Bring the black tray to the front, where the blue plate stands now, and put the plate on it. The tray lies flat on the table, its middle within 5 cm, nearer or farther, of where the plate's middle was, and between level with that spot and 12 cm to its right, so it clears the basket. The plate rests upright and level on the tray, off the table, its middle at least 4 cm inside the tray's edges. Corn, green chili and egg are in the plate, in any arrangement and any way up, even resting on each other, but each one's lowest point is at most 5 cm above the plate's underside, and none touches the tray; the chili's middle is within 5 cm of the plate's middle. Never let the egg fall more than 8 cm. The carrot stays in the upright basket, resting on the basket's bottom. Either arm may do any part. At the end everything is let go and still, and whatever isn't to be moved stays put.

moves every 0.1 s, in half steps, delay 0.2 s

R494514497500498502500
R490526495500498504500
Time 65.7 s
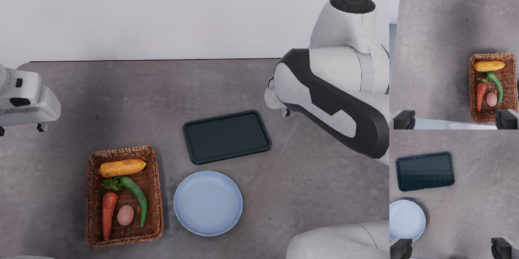C555 R564659373500600501599500510078e576577256 L408657358502600502599498512078e421576242

R479556490499496510500
R471574487497492514500
R462598482496490520460
R458604479496490522460
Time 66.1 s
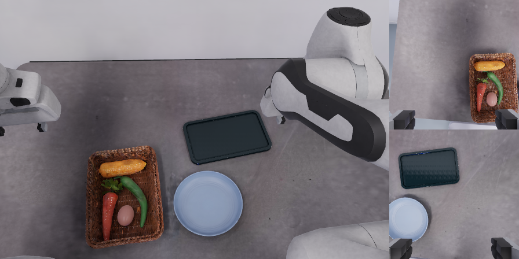C555 R560669370494600499599506514078e578576260 L408657358502600502599498512078e421576242

R458610479496490522467
R458608481496490522488
R456608481496490522506
R456608481496490522500
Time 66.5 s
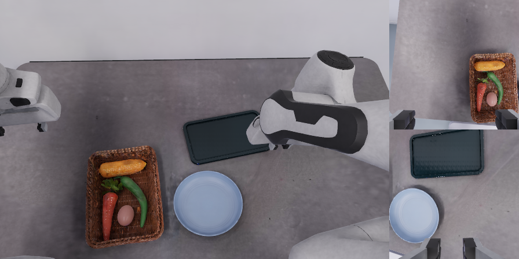C555 R552691365479598494595521521027e579572275 L408657358502600502599498512078e421576242

R465586488498492518500
R474562495499496514500
R478548498499496512500
R479552494499494512500
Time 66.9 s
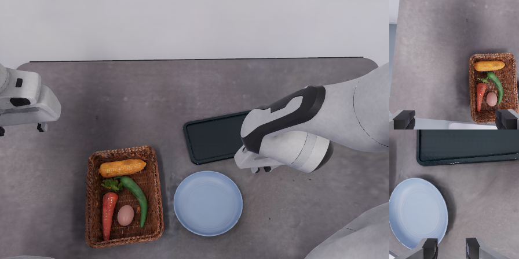C555 R544710361468594489590534526027e574570298 L408657358502600502599498512078e421576242

R477566494499496508500
R470572495499498508500
R476554497
R484534500
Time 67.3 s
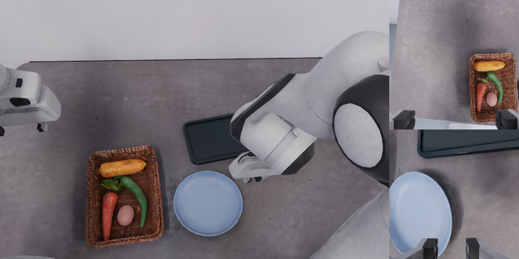C555 R539722359462591487587540529027e563573311 L408657358502600502599498512078e421576242

R494508503
hold
hold
hold
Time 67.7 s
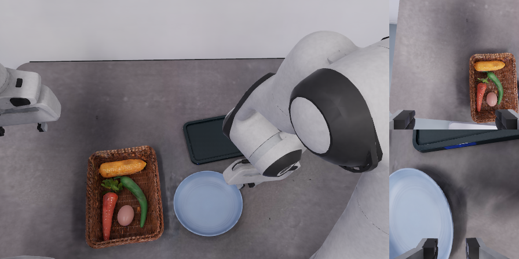C555 R537726358461591487587541529027e555576318 L408657358502600502599498512078e421576242

hold
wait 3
R494516497
R486532495
R481544494
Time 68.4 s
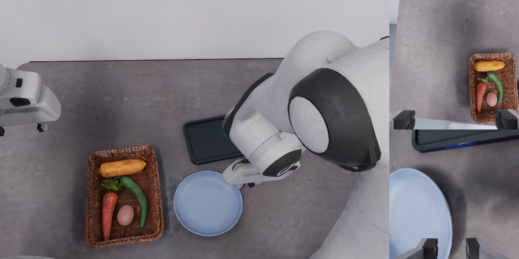C555 R537727358461591487587541529027e553578320 L408657358502600502599498512078e421576242

R478542496
R482532498502500498500
R486524497
R492510499500500500473
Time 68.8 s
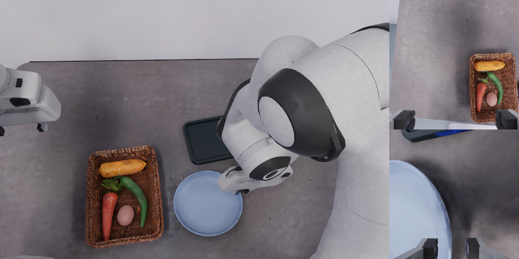C555 R533736357462591487587541529027e546582325 L408657358502600502599498512078e421576242

R498502500500500500473
R502498500500500500489
R504498500500500500492
R504500500500500500492
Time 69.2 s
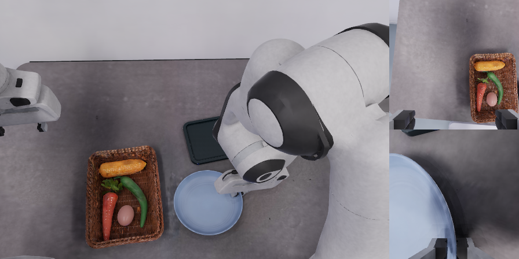C555 R532737357462591487587541529008e544584327 L408657358502600502599498512078e421576242

R504500500500500500492
R502488500
R502476500
R502454500
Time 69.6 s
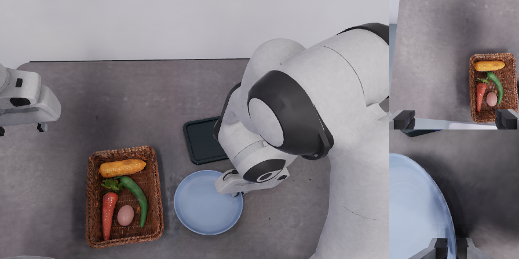C555 R532737357461591487586541529008e546582325 L408657358502600502599498512078e421576242

R502444498
R502454496
R502468496
R502486498
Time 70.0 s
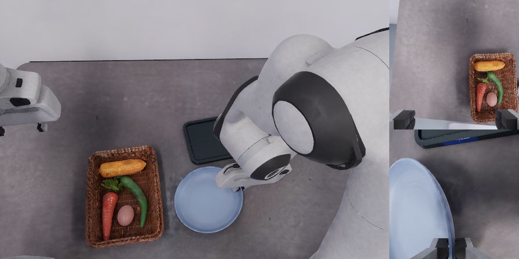C555 R532727357461591488586541529006e551578320 L408657358502600502599498512078e421576242

R500492498
hold
hold
hold
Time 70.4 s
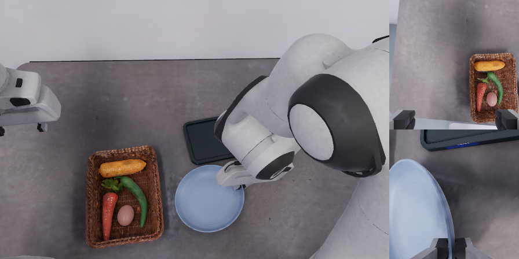C555 R532726357462591487587541529006e554576317 L408657358502600502599498512078e421576242

hold
R505496515
R509496529
R518494560500504502494
R526496579
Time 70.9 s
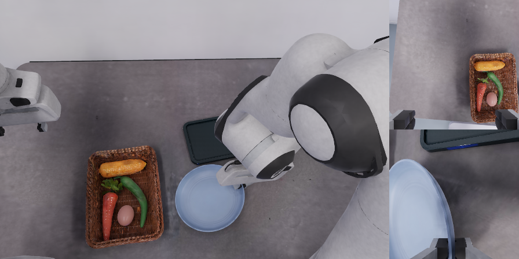C555 R533725360462592488587540529006e555576318 L408657358502600502599498512078e421576242

R535498604498504504494
R536496616496506504494
R537500623496506504494
R537502623498504504494
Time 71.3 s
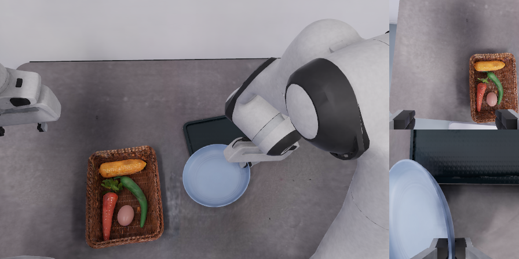C555 R540723380459591489587542525006e555579325 L408657358502600502599498512078e421576242

R536508614498504504494
R534510612498504504494
R523526583
R516540558498502502494
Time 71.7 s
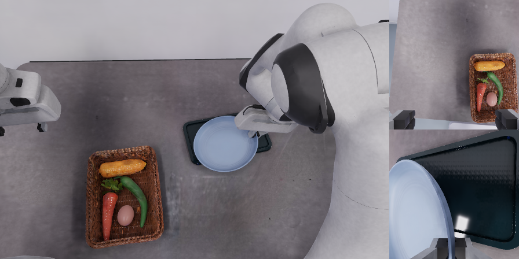C555 R548724405457590490587544522006e554587337 L408657358502600502599498512078e421576242

R505542525
R501530512
R498522504
R498524502
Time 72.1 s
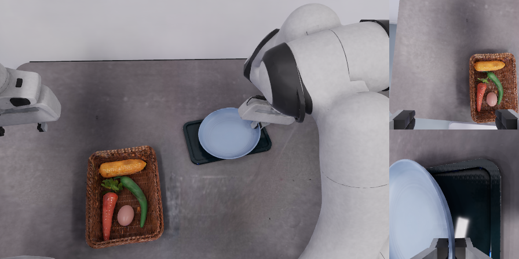C555 R550731412457589489587545520006e553594345 L408657358502600502599498512078e421576242

R498518502
R500510502
hold
hold
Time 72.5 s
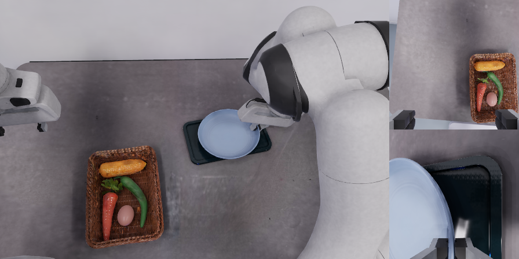C555 R550733412456589489587545520006e553596347 L408657358502600502599498512078e421576242

hold
hold
hold
hold
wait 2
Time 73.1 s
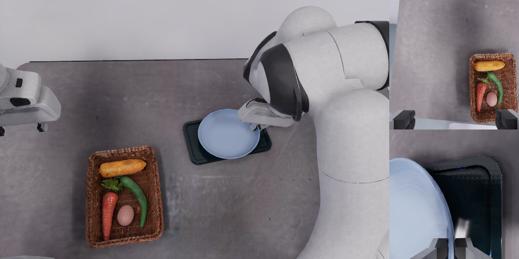C555 R550734412456589489587545520006e553596347 L408657358502600502599498512078e421576242

hold
R500500500500500500520
R500500500500500500520
R500500500500500500518
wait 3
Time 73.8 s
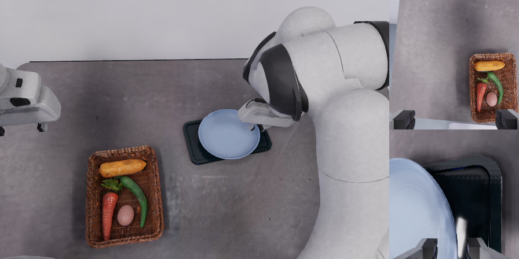C555 R550734413456589489587545520025e553596347 L408657358502600502599498512078e421576242

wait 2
R504482500
R510464503
R500452516501500488540
R487454529504500478540
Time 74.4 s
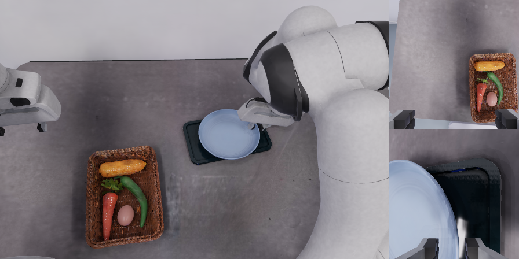C555 R551731413456589490587545521025e552595346 L408657358502600502599498512078e421576242

R451476549508498467537
R435496562508498463516
R430508571508500459505
R432506573508502459500
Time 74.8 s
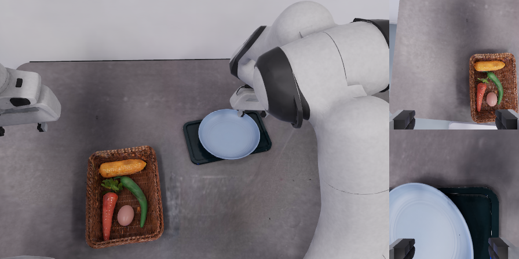C555 R543724423475597494594526523077e546594342 L408657358502600502599498512078e421576242

R443512564508500467500
R452522555505500476500
R481534530501502488500
R494532515
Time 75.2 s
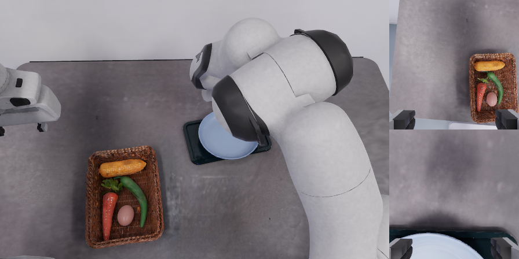C555 R529727436498600500597502524077e533602343 L408657358502600502599498512078e421576242

R500516502
R500506504
hold
hold
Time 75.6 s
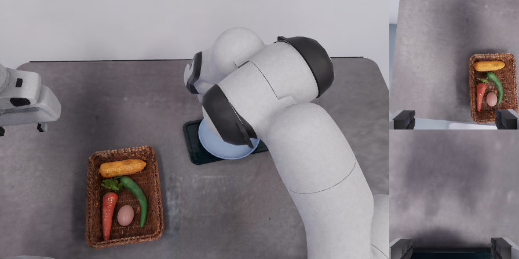C555 R529731437500600500597500523077e530608345 L408657358502600502599498512078e421576242

hold
R498506500
R498512500
R498512500
R500512502
R500512502
R500514502
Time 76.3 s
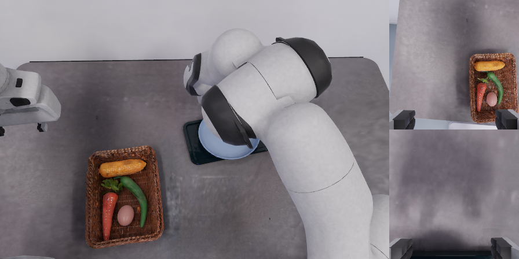C555 R529733437500600500597500523077e530609346 L408657358502600502599498512078e421576242

R498514502
R498512502
R500512502
R502514502
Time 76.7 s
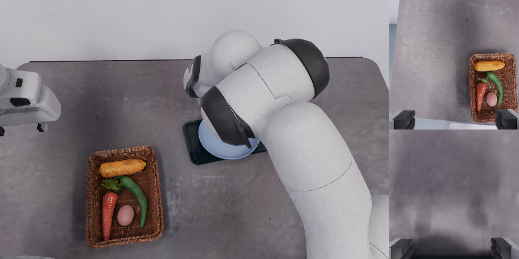C555 R528736437500600500597500523077e530610347 L408657358502600502599498512078e421576242

R500514502
R498510502
R498508502
R500510502
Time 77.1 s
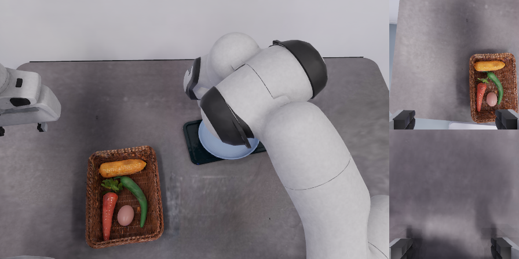C555 R529738437500600500597500523077e530612348 L408657358502600502599498512078e421576242

R500510502
R500510502
R500506502
R500506502
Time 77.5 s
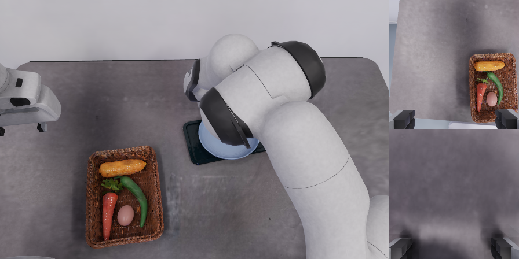C555 R529740437500600500597500523077e530613348 L408657358502600502599498512078e421576242

R500500500
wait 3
R500496500
R500492500
R500494498
R502496498
hold
hold
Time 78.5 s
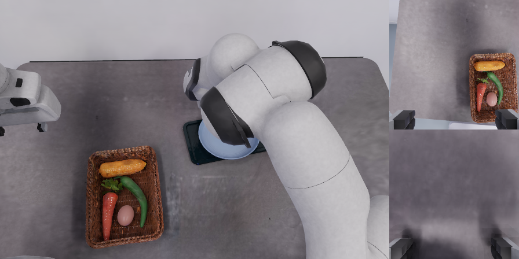C555 R528739437500600500597500523077e530612348 L408657358502600502599498512078e421576242

hold
R503498488
R508498477
R510498465498504498500
R508500461500508500500
R506500446500512500500
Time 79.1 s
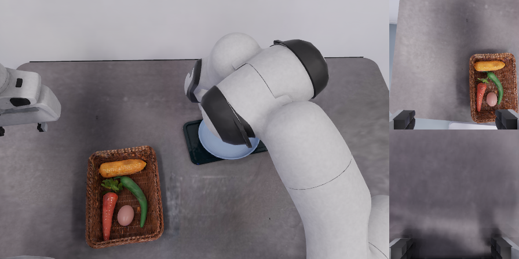C555 R530739433500600499598500522077e530610347 L408657358502600502599498512078e421576242

R509500433500514500500
R505498416500516500500
R503498410502516500500
R500498403500510500500
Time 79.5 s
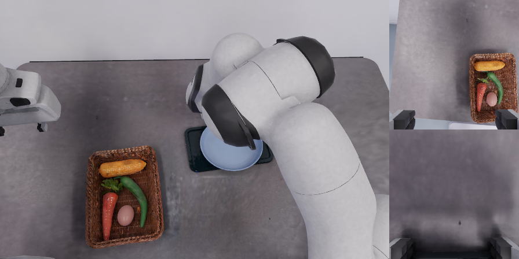C555 R532739420500600499599500512077e530604342 L408657358502600502599498512078e421576242

R498500405500508500500
R494498409
R492498409
R490498408
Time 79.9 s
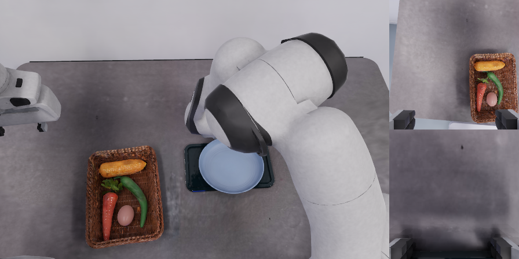C555 R531739401500600499600500506077e531597335 L408657358502600502599498512078e421576242

R489500410
R490500419
R492500427
R494498447
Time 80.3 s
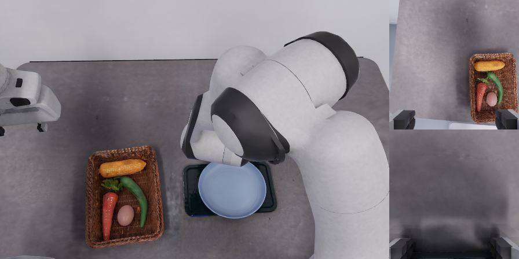C555 R529739382500600499600500506077e533592330 L408657358502600502599498512078e421576242

R496498461498500500500
R498500484
R498500496
hold
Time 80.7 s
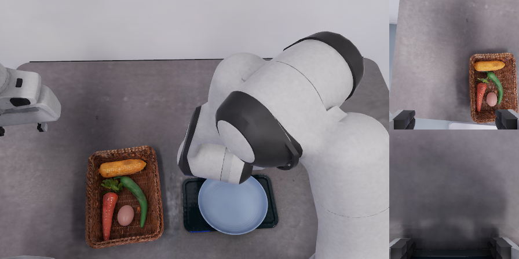C555 R528739374500600498600500506077e533589327 L408657358502600502599498512078e421576242

hold
R501490510 L512510499500498500465
R502478522 L524522501500494500465
R511450531 L552546501500486500481
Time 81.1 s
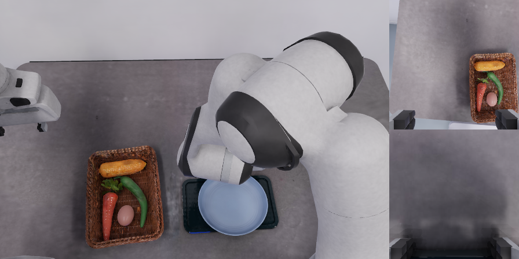C555 R528738375500600499600500506077e534588326 L409657358502600501599498512061e422576242

R521430532 L568564503500480500500
R555422528 L586578505500474502505
R580426524 L592584506500470502500
R604438523500500498500 L596586504500472500500
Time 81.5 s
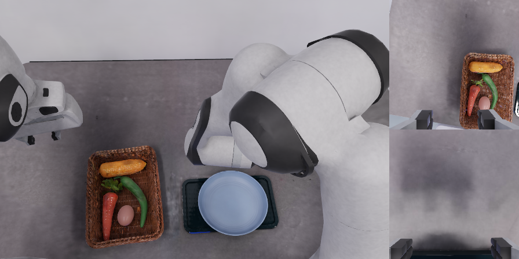C555 R533726382500600499600500506077e542582320 L422669358501600501596498527043e422574247

R602442521 L594586504500472500500
R605446519 L592586504500470500500
R607444519 L594586504498470500500
R606442521502500500500 L584594505498472500500
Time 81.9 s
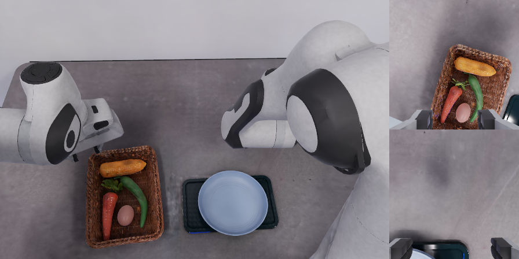C555 R555713387501600499600499506077e560575314 L442688358501600501588499547043e425571263

R607444519 L574600506500472502500
R606444521 L548598507500476502500
R604444523 L530590505500482500500
R590452522 L509560507502490500500
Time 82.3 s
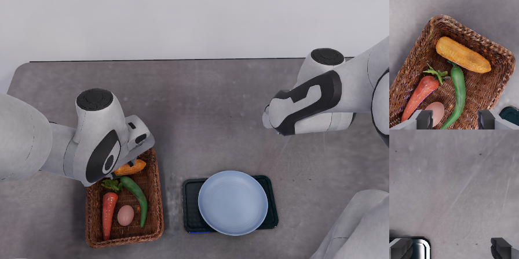C555 R578701392500600501600500506077e580572307 L457708358500600499577500564043e427571287

R575460516 L504540504
R547476509 L500512502
R530484505
R510494501
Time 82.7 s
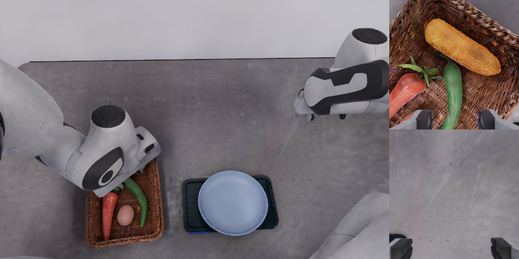C555 R595693396501600501600499506077e588572301 L458717359500600500574500568043e425574302

R504496500
hold
hold
hold
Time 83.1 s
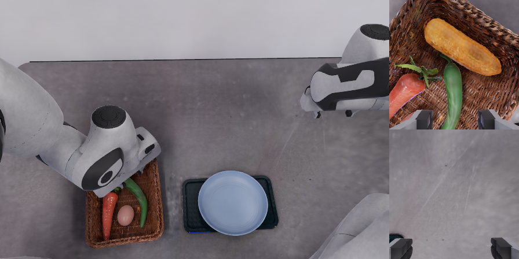C555 R596692396501600500600499506077e589572301 L458717359500600500574500568043e425575305

L502516498498496500500
L502532498
L504556498500496500500
L504566500500494500500
L504556500
L502540504
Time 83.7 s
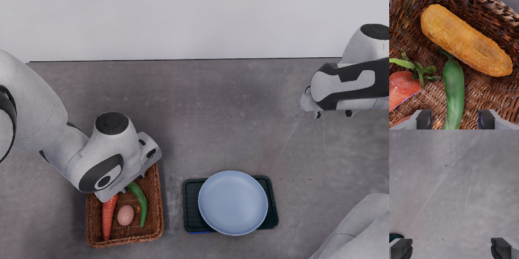C555 R596692396500600500600499506077e589572300 L459727358500600499571500571043e426578312

L498526504
L498526500
L500518500500500500495
L500508502502500500495
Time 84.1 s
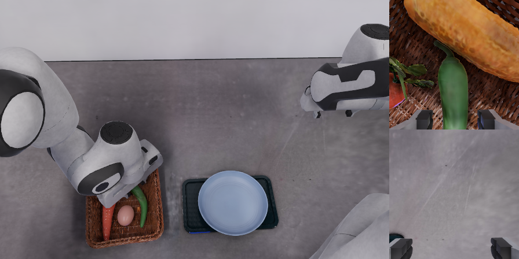C555 R596692396501600500600499506077e589572300 L459733358500600499571501571043e429583320

L500500502502500500493
L500500500500500500493
L498500500500500500493
L498500500500500500493
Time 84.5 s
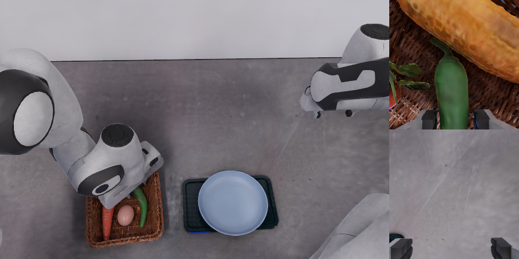C555 R596692396501600500600499506077e589572300 L459734358500600500571500571028e431584321

L500500500500500500495
L500500498500500500493
L500500500500500500493
L500500500500500500495
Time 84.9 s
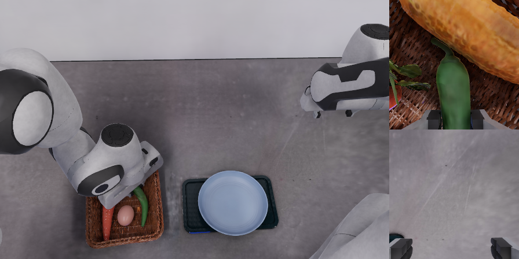C555 R596692396501600500600499506077e589572300 L459734358500600500571500571025e430584321

L500500500500500500495
L500484500500500500506
L500466500
L498440500
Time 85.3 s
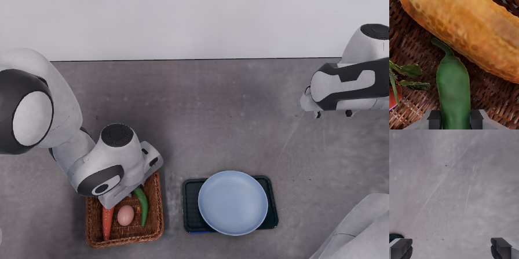C555 R596692396501600500600499506077e589572300 L459733358500600500571500571025e429583319

L496426498
L498440496
L498458496
L502486498
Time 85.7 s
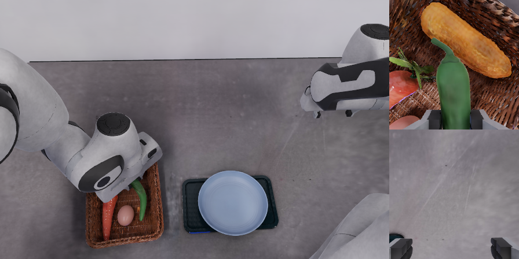C555 R596692396501600500600499506077e589572300 L459720359499600501571500571025e425577309

hold
hold
hold
hold
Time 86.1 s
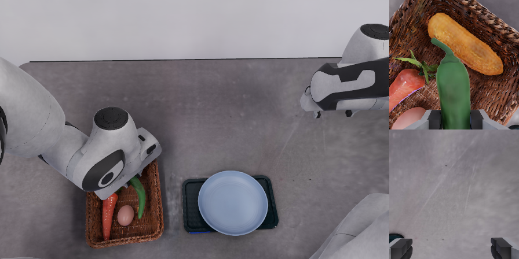C555 R596692396501600500600499506077e589572300 L459718358500600500571500571025e426574304

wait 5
L516498500500496500500
L530496499500492500500
L565492497500480500500
L585492495498468500500
L611494494498462500500
L621498495500456502500
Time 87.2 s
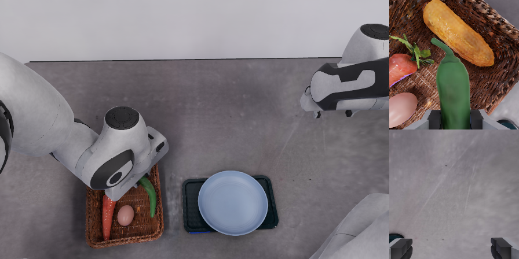C555 R596692396501600500600499506077e589572300 L471717358501600500559500580025e429576305

L625502495500454502500
L623504497500454502500
L623504499500454502500
L623504497500454502500
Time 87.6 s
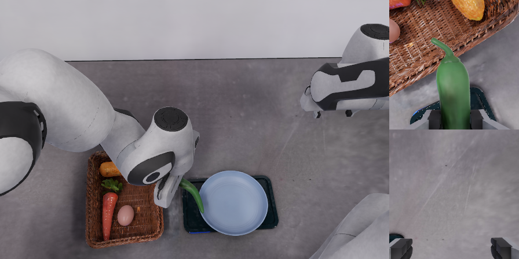C555 R596692396501600500600499506077e589572300 L497717356501600500529500596025e438580310

L611514496500460502500
L597526498500464502500
L560550502500476502500
L534564502502490500500
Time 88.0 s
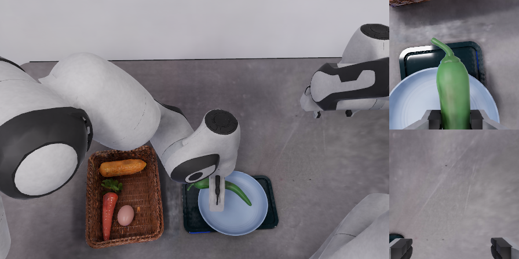C555 R596692396501600500600499506077e589572300 L521720355500600499497501600025e449587315

L508554503
L504534502
L502518502
L502518500
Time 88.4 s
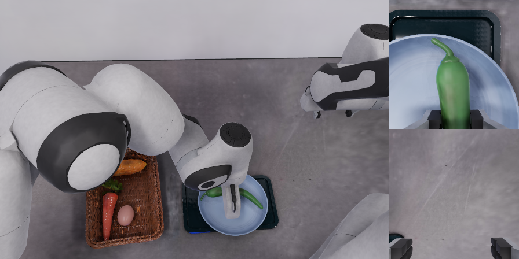C555 R596692396501600500600499506077e589572300 L525731355501600499493501600025e457594320

L502514500
hold
hold
hold
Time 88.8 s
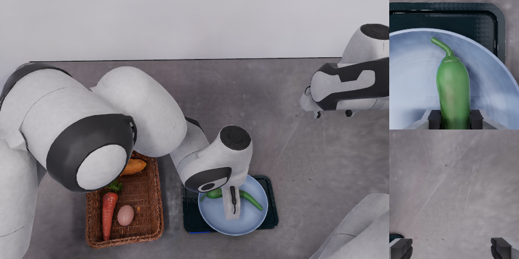C555 R596692396501600500600499506077e589572300 L525733356501600500493500600025e458596320

hold
hold
hold
L500502500500500502514
L500502500500500502512
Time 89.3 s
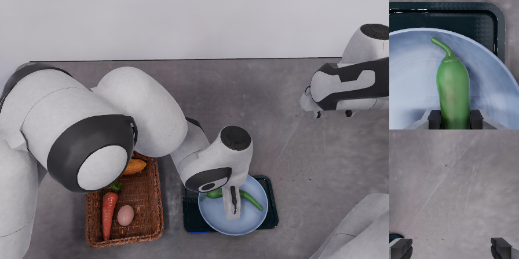C555 R596692396501600500600499506077e589572300 L525733356500600500493500600025e458596320

L500500500500500500507
L500496500
L498496498
hold
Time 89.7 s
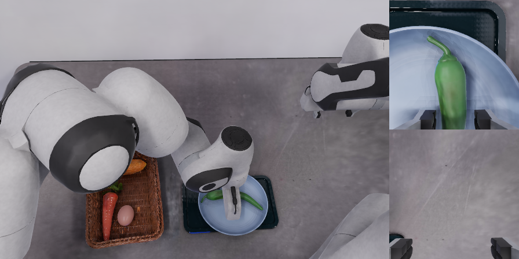C555 R596692396501600500600499506077e589572300 L525733356500600500493500600036e459596320

hold
L500484500496500498500
L500468500494500495500
L486438501491500493500
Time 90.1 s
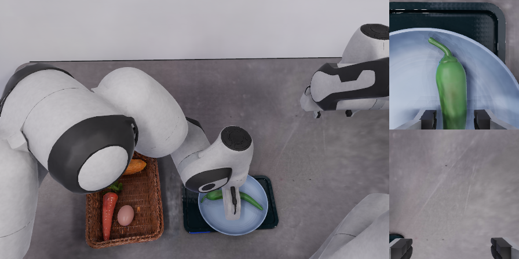C555 R596692396501600500600499506077e589572300 L525733355501600499493501600036e456594320

L476420499489500491500
L447424505491498489513
L429438509495496489513
L400468510497496488507
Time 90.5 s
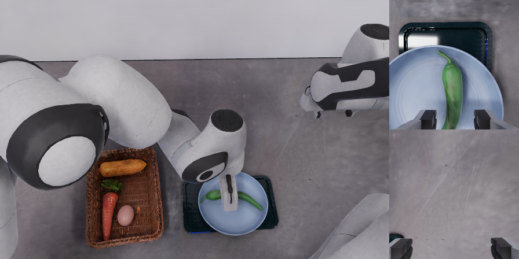C555 R596692396501600500600499506077e589572300 L520718357507600494492507599042e447587316

L388482512502494484500
L378496515506492485500
L380500515509494487500
L386498516513494489500
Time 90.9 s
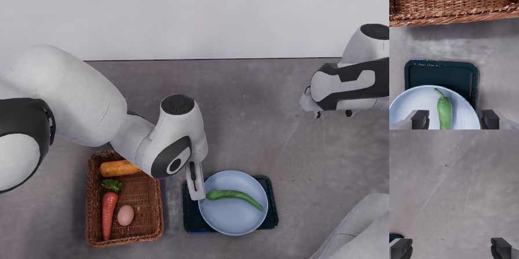C555 R596692396501600500600499506077e589572300 L497713361516599495487507599050e434579310

L383498518517492492500
L381502518524492503500
L383506520529492513500
L426510514522496516500
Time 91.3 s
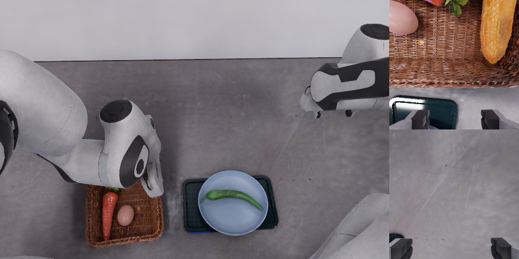C555 R596692396501600500600499506077e589572300 L471713365520598509482495598050e428575305

L465514510512498515500
L487512513510500515500
L474514515512498517500e563510497
L464516516514498520500e571514495
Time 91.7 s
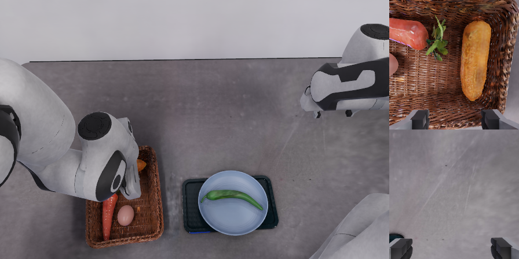C555 R596692396501600500600499506077e589572300 L461715367511597520481482597050e432575303

L464514516516498520500e577518492
L470518519516500522500e587524495
L480524520514500522500e589532497
L495516512507500513500
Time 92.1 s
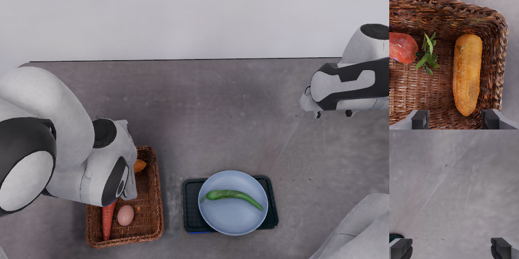C555 R596692396501600500600499506077e589572300 L455718369499596528483472595050e442578303

L499504506
L496494504
hold
hold
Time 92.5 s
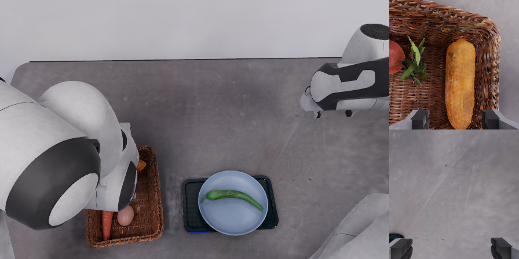C555 R596692396501600500600499506077e589572300 L454720371494595531484469594050e450581303

hold
L500506502498502500500
L498512504496502500500
L495512508
L497512508496502500500
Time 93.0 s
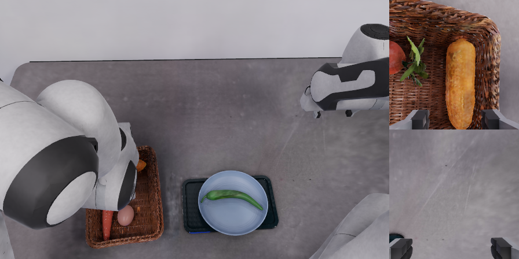C555 R596692396501600500600499506077e589572300 L454721371494595529485470594050e450581304

L500514504496502498500
L497512506496502498500
L495512508
L501512506496502500500
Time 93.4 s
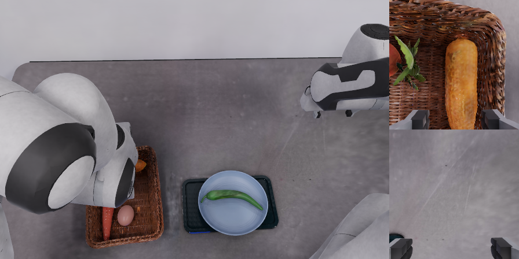C555 R596692396501600500600499506077e589572300 L453723372496596527486473595050e448582308

L502514504
L499512508
L497514506
L499514506
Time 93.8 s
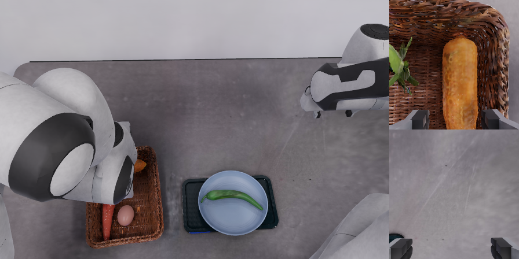C555 R596692396501600500600499506077e589572300 L453725373496597525487475596050e447583311

L499512506
L501512506
L499512506
L499514506
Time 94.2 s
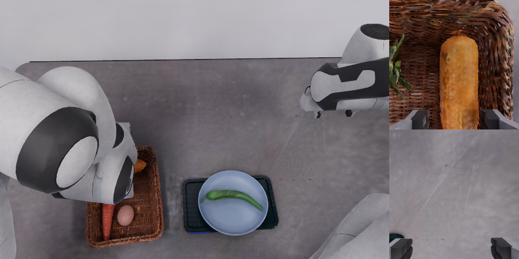C555 R596692396501600500600499506077e589572300 L453728374496597525487475596050e447585314

L501514506
L502514504
L500514504
L500516502
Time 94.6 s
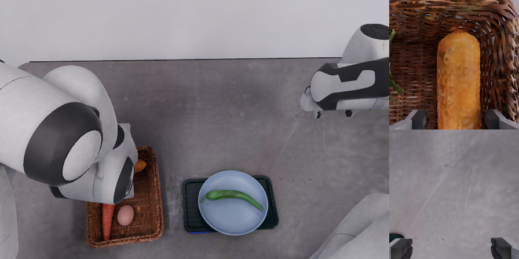C555 R596692396501600500600499506077e589572300 L452730375496597525487474596050e447587317

L500500500
L500500500
hold
hold
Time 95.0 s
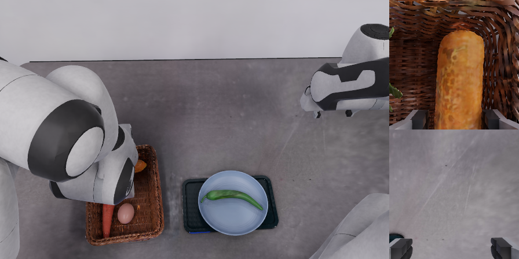C555 R596692396501600500600499506077e589572300 L453731375496597525487474596050e447587318

L500502500502500500495
L500502500502500500495
L500502500500500500493
L500502500500500500495
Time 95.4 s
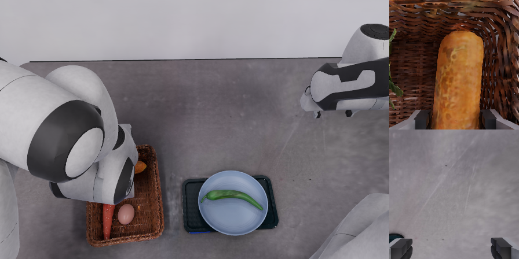C555 R596692396501600500600499506077e589572300 L453731375496596526487474596045e448587318

L500500500500500500493
L500500500500500500493
L500500500500500500495
L500500500500500500495
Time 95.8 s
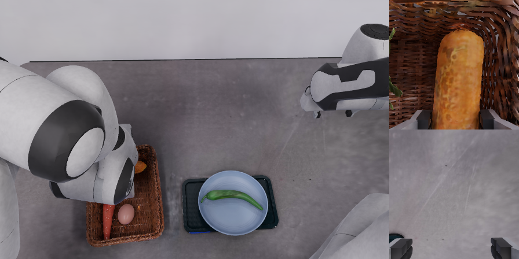C555 R596692396501600500600499506077e589572300 L453731375496597526487474596041e448587318

L500484500500500500506
L500468500
L500438498
L500422498
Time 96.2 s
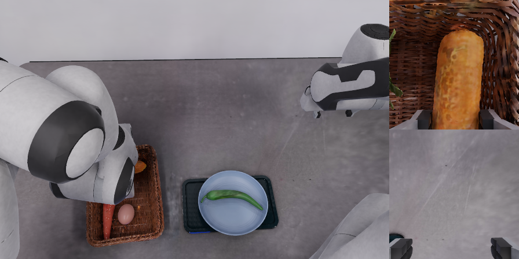C555 R596692396501600500600499506077e589572300 L452728376496596526487474596041e447585314

L500434496
L500456496
L496482500
L500492500
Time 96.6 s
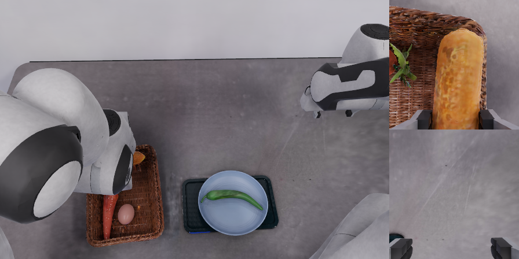C555 R596692396501600500600499506077e589572300 L453716375496596526487474596041e446579302

hold
hold
hold
L513496495498500498500
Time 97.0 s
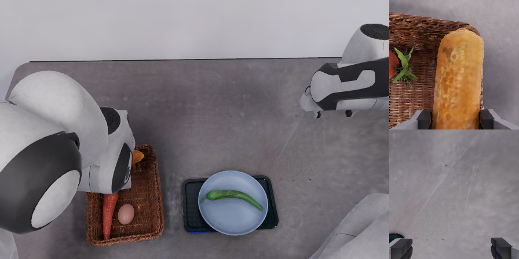C555 R596692396501600500600499506077e589572300 L453715375496596526487474596041e446578300

L525496489496502498500
L555494476492504495500
L572494467491506493500
L597492458487508491500
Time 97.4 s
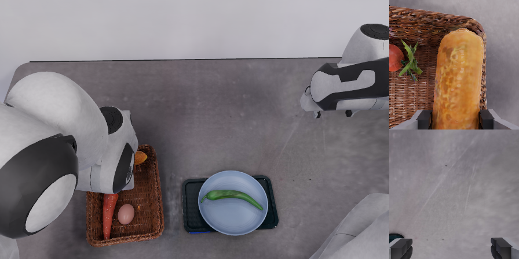C555 R596692396501600500600499506077e589572300 L458715373498597523488477597041e445577298

L603494455485508492500
L614498452483508494500
L614500452483508494500
L609504453484508496500
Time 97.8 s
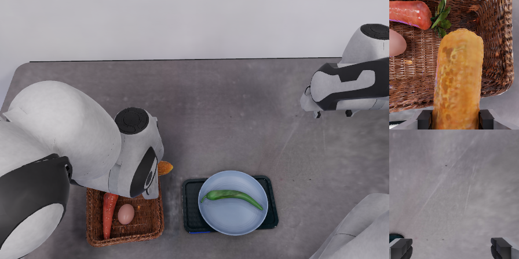C555 R596692396501600500600499506077e589572300 L480713363505599512494488599041e447576293

L609504453484510498500
L614506452486510501500
L613504454488508501500
L611504453492508503500
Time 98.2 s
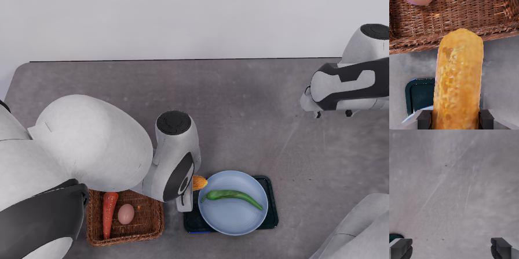C555 R596692396501600500600499506077e589572300 L503713352507600500501500600041e453579290

L609504453493508505500
L595520462497506506500
L578536470501506506500
L544556485505502507500
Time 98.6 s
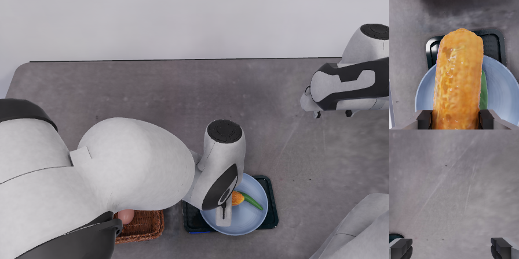C555 R596692396501600500600499506077e589572300 L526715342504600495507505600041e463584287

L527560491506500505500
L508550499
L504534500504500500500
L504520502
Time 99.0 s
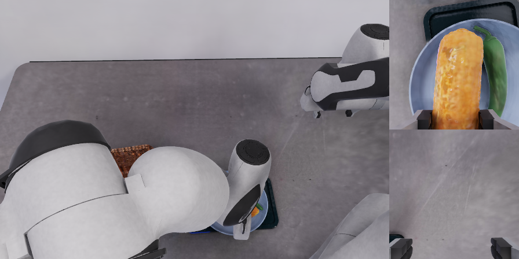C555 R596692396501600500600499506077e589572300 L532726339500600498508502600041e473591286

L502520498
L504514498
L504506500
hold
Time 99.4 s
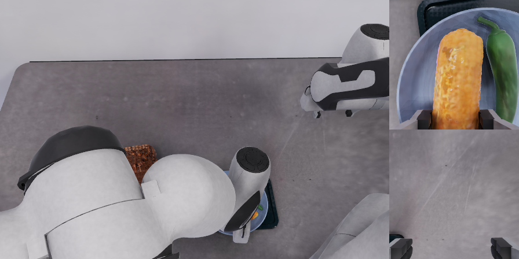C555 R596692396501600500600499506077e589572300 L532730339500600499508501600041e476594286

hold
hold
hold
hold
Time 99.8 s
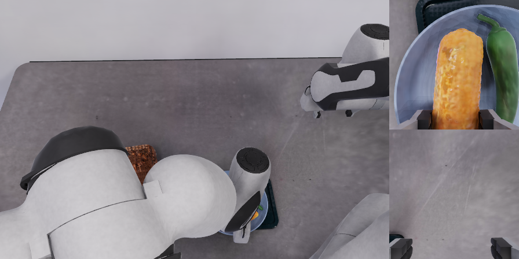C555 R596692396501600500600499506077e589572300 L532730340500600499508501600041e476594286

hold
L500500500502500500514
L500500500502500500512
L500500500502500500507
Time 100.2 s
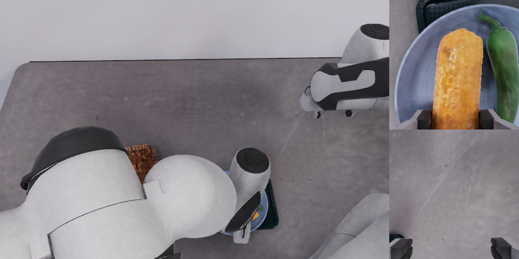C555 R596692396501600500600499506077e589572300 L532730340500600499508501600046e476594286

hold
hold
hold
hold
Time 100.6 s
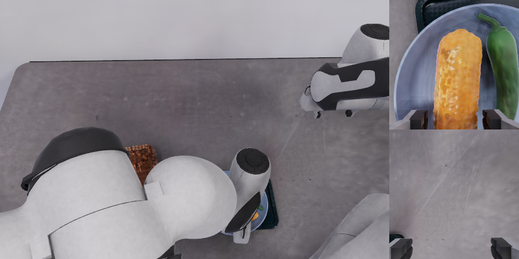C555 R596692396501600500600499506077e589572300 L532730340500600500508500600053e476594286

hold
L498484500
L498468500498500500500
L482440498494500497500
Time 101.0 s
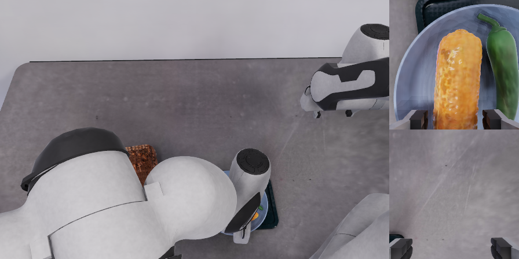C555 R596692396501600500600499506077e589572300 L532730340500600501508499600053e474592286

L466424498492500497500
L432432497492504495522
L410450495492506495522
L384478496494504495510
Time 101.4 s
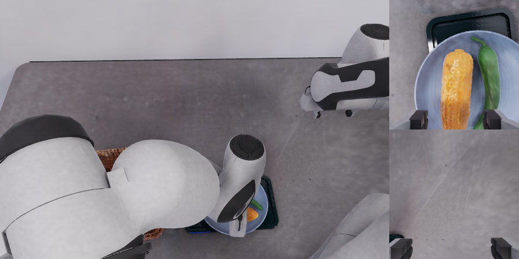C555 R596692396501600500600499506077e589572300 L526716340502600496509504600064e464584286

L376490497497504494500
L374496497497506494500
L376498497497506494500
L377496499499506494500
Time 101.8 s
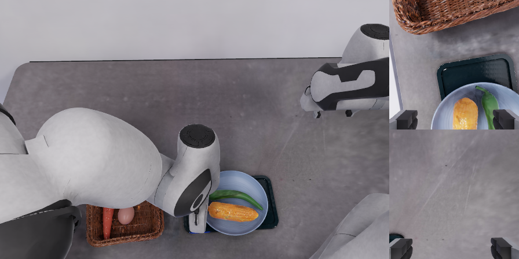C555 R596692396501600500600499506077e589572300 L500713339505600493512507599073e446575288

L377496499501506494500
L376498497504506498500
L375500499508506501500
L394506499511504507500
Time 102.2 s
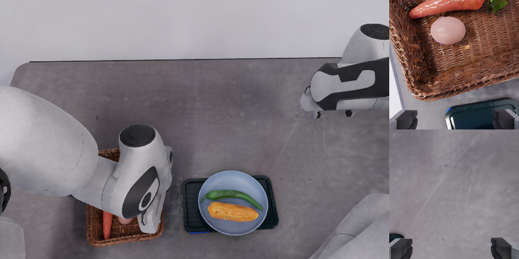C555 R596692396501600500600499506077e589572300 L474713339508599492517506598073e429571290

L410512499513504511500
L450518501509502513500
L476522501505500509500
L496514504
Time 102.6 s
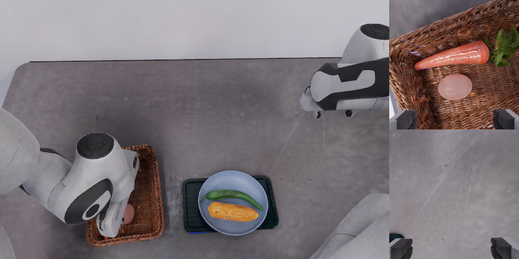C555 R596692396501600500600499506077e589572300 L455716338501600499519500598073e420570290

L500504502
L502496502
hold
hold
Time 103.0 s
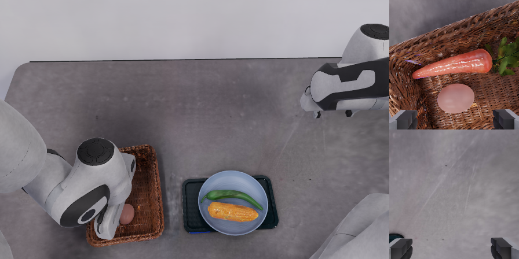C555 R596692396501600500600499506077e589572300 L454717339500600500519500598073e423571291

hold
L500506502
L500514502500498500500
L500520502
L502522502
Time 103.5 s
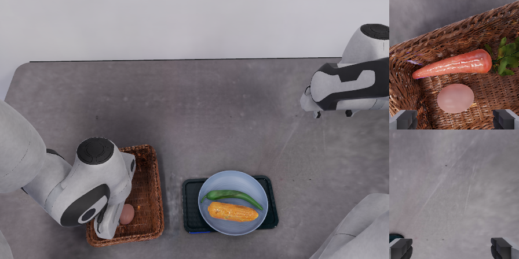C555 R596692396501600500600499506077e589572300 L454718339500600500518500598073e425571292

L502520502500498500500
L502520500
L502520502500498500500
L500520504
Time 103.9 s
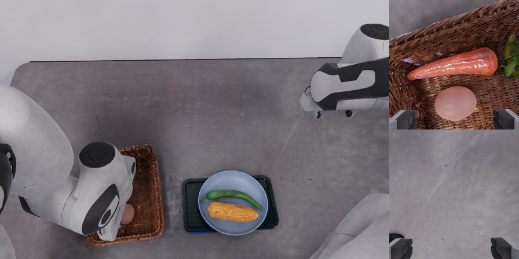C555 R596692396501600500600499506077e589572300 L454722338499600500517500599073e434573295

L500520504
L500520502502498500500
L500524502
L500528500
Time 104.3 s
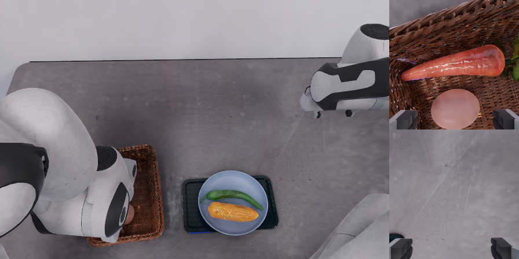C555 R596692396501600500600499506077e589572300 L454726339500600500516500599073e440576300

L500530500
L502526502
L500514502500500500495e512514521
L500504502500500500495e510506503
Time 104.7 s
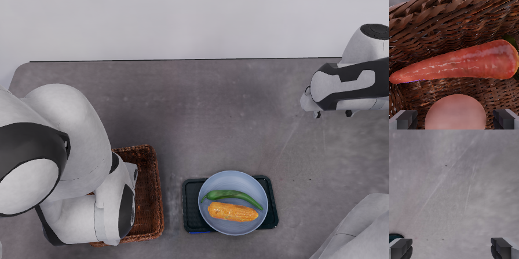C555 R596692396501600500600499506077e589572300 L454732339500600500515500599073e443579306

L502498498500500500494
L500500498500500500494
L496500500500500500494
L500500500500500500494
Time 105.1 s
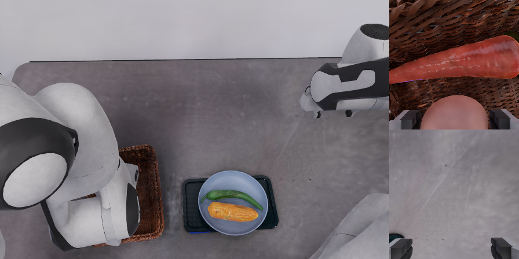C555 R596692396501600500600499506077e589572300 L454732339500600500515500599059e444581308

L500500500500500500495
L500500500500500500495
L500484500500500500507
L500470500
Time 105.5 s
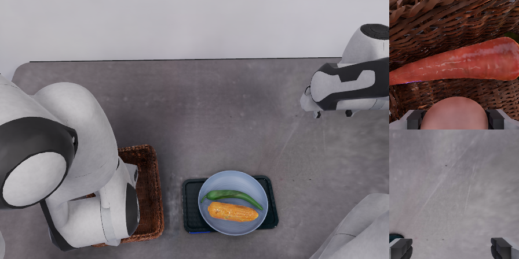C555 R596692396501600500600499506077e589572300 L454732339500600500515500599057e443580306

L502466496
L498474496
L496480502
L500478500
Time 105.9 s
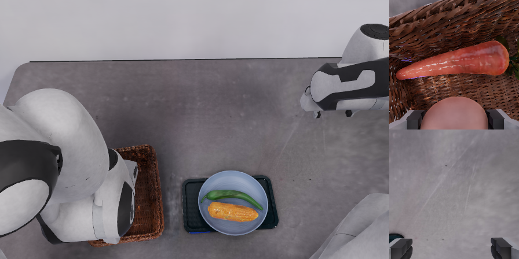C555 R596692396501600500600499506077e589572300 L454727339500600500516500599057e441576299

L500478498
L496478498
L498480500
L498482500
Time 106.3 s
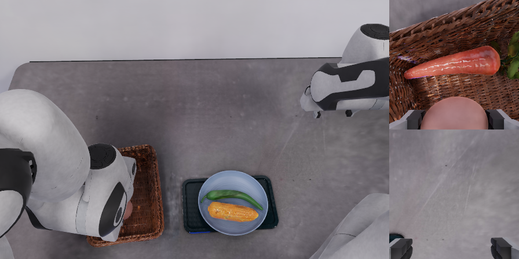C555 R596692396501600500600499506077e589572300 L455722339500600500516500599057e434573294

L498484502
L500484502
L500490500
L498498500
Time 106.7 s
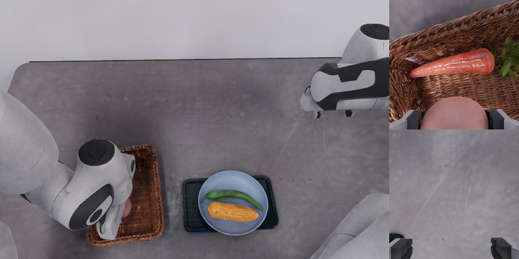C555 R596692396501600500600499506077e589572300 L455718339500600500516500599057e426571293

hold
hold
hold
hold
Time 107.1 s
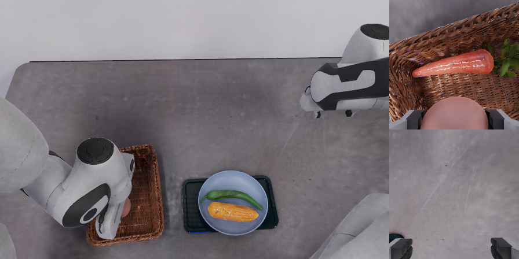C555 R596692396501600500600499506077e589572300 L454718339500600500515500599057e423571292

hold
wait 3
L515500506500506500500
L529500511502512502500
L558502520502530504500
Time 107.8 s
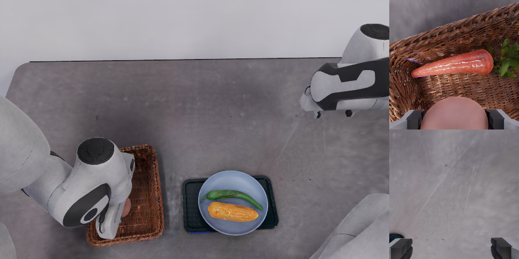C555 R596692396501600500600499506077e589572300 L455718339500600500517500598057e426571292

L577502528501546506500
L603500537501558506500
L612500542501566506500
L614500546499568506500
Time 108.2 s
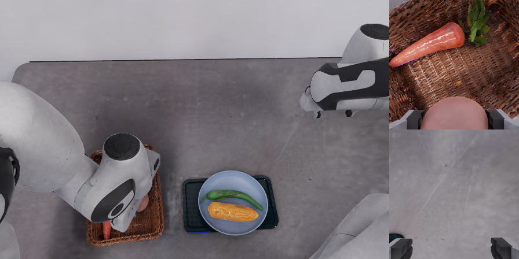C555 R596692396501600500600499506077e589572300 L471718344497600503549499587057e437574293

L612500546499568506500
L612500546500568504500
L614500546498568504500
L614500546496568504500
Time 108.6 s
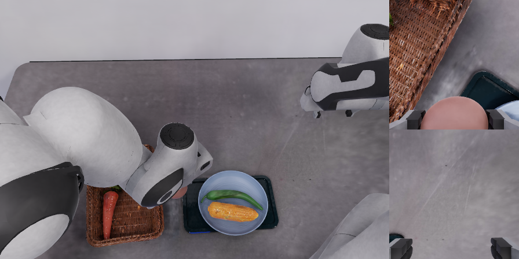C555 R596692396501600500600499506077e589572300 L497718353496600506587501549057e451579296

L616500548496568504500
L606508543494560501500
L594518540494550499500
L561540529494528497500
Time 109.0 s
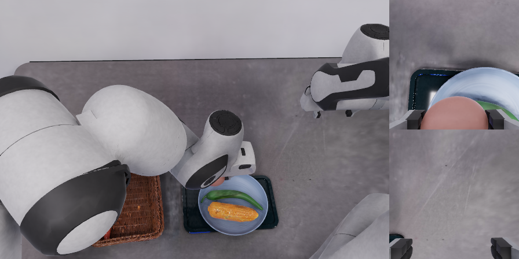C555 R596692396501600500600499506077e589572300 L521719361497600504600503501057e462588302

L534554518494508497500
L509548509496502498500
L505530509
L500516504498500498500
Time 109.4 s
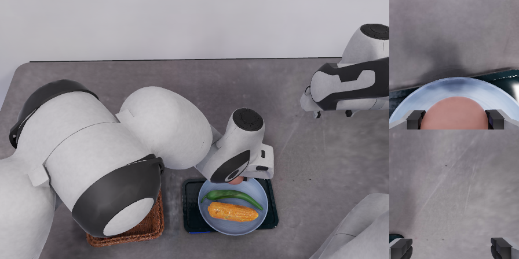C555 R596692396501600500600499506077e589572300 L531730365499600501599501488057e469596309

L500516502
L499510506
L499502506
L500494504
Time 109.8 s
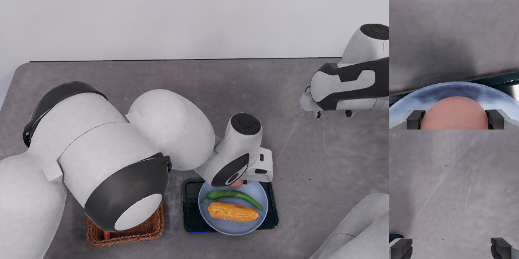C555 R596692396501600500600499506077e589572300 L531733365500600500599500488057e470599311

L498496504
L498496504
L498496504
L498496502
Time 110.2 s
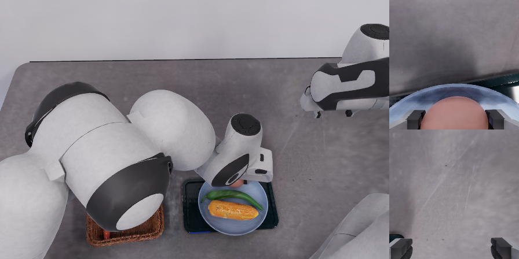C555 R596692396501600500600499506077e589572300 L531733365500600500599500488057e470599311

hold
hold
hold
hold
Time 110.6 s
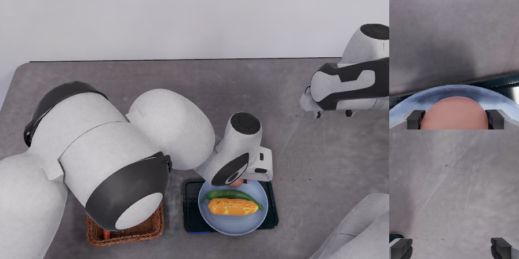C555 R596692396501600500600499506077e589572300 L531733365500600500599500488057e470599311

hold
L500500500500500500514
L500500500500500500514
L500500500500500500509
hold
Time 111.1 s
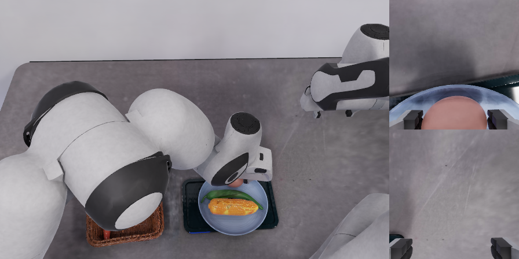C555 R596692396501600500600499506077e589572300 L530733365500600500599500487072e470599311

hold
hold
L500484500
L500466500
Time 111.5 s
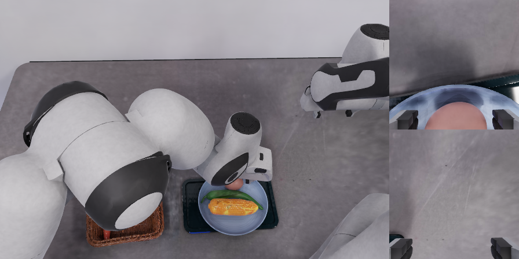C555 R596692396501600500600499506077e589572300 L531733365500600500599500487072e469598311

L494432501500500500506
L487412505500500500506
L465396512
L448396521
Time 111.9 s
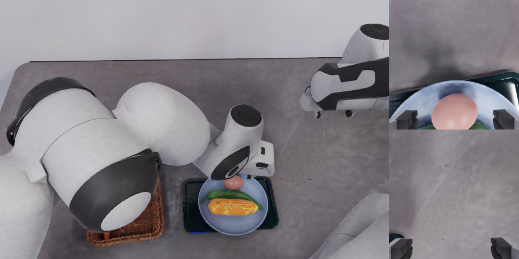C555 R596692396501600500600499506077e589572300 L530720366501600500599499487077e464592308

L424408530
L416418533
L422436530
L433442525
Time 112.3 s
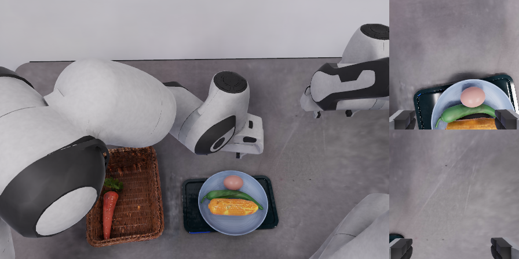C555 R596692396501600500600499506077e589572300 L516700372500600500599500488077e450581302

L458464516
L473476509
L492494503
hold
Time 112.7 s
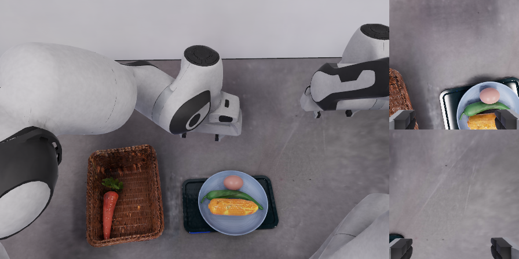C555 R596692396501600500600499506077e589572300 L505690376500600500599500488077e442576299

hold
hold
hold
hold
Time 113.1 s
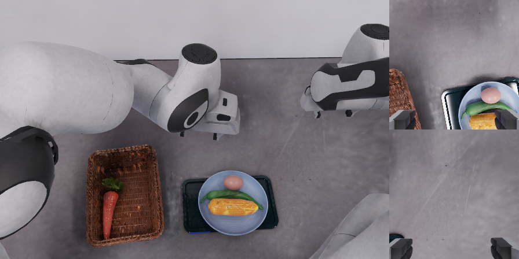C555 R596692396501600500600499506077e589572300 L505690377500600500599500487077e441576299

hold
hold
hold
hold
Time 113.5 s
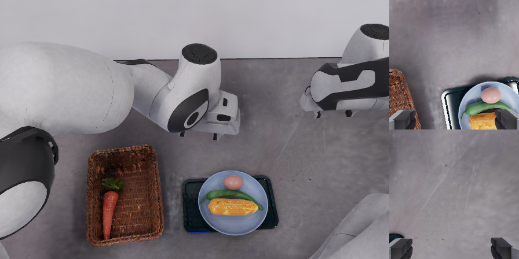C555 R596692396501600500600499506077e589572300 L505690376500600500599500487077e441576299

hold
hold
hold
hold
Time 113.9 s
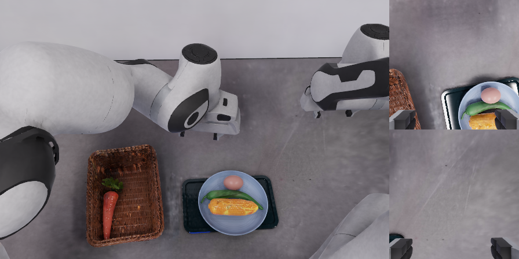C555 R596692396501600500600499506077e589572300 L505690377500600500599500487077e441576299

done
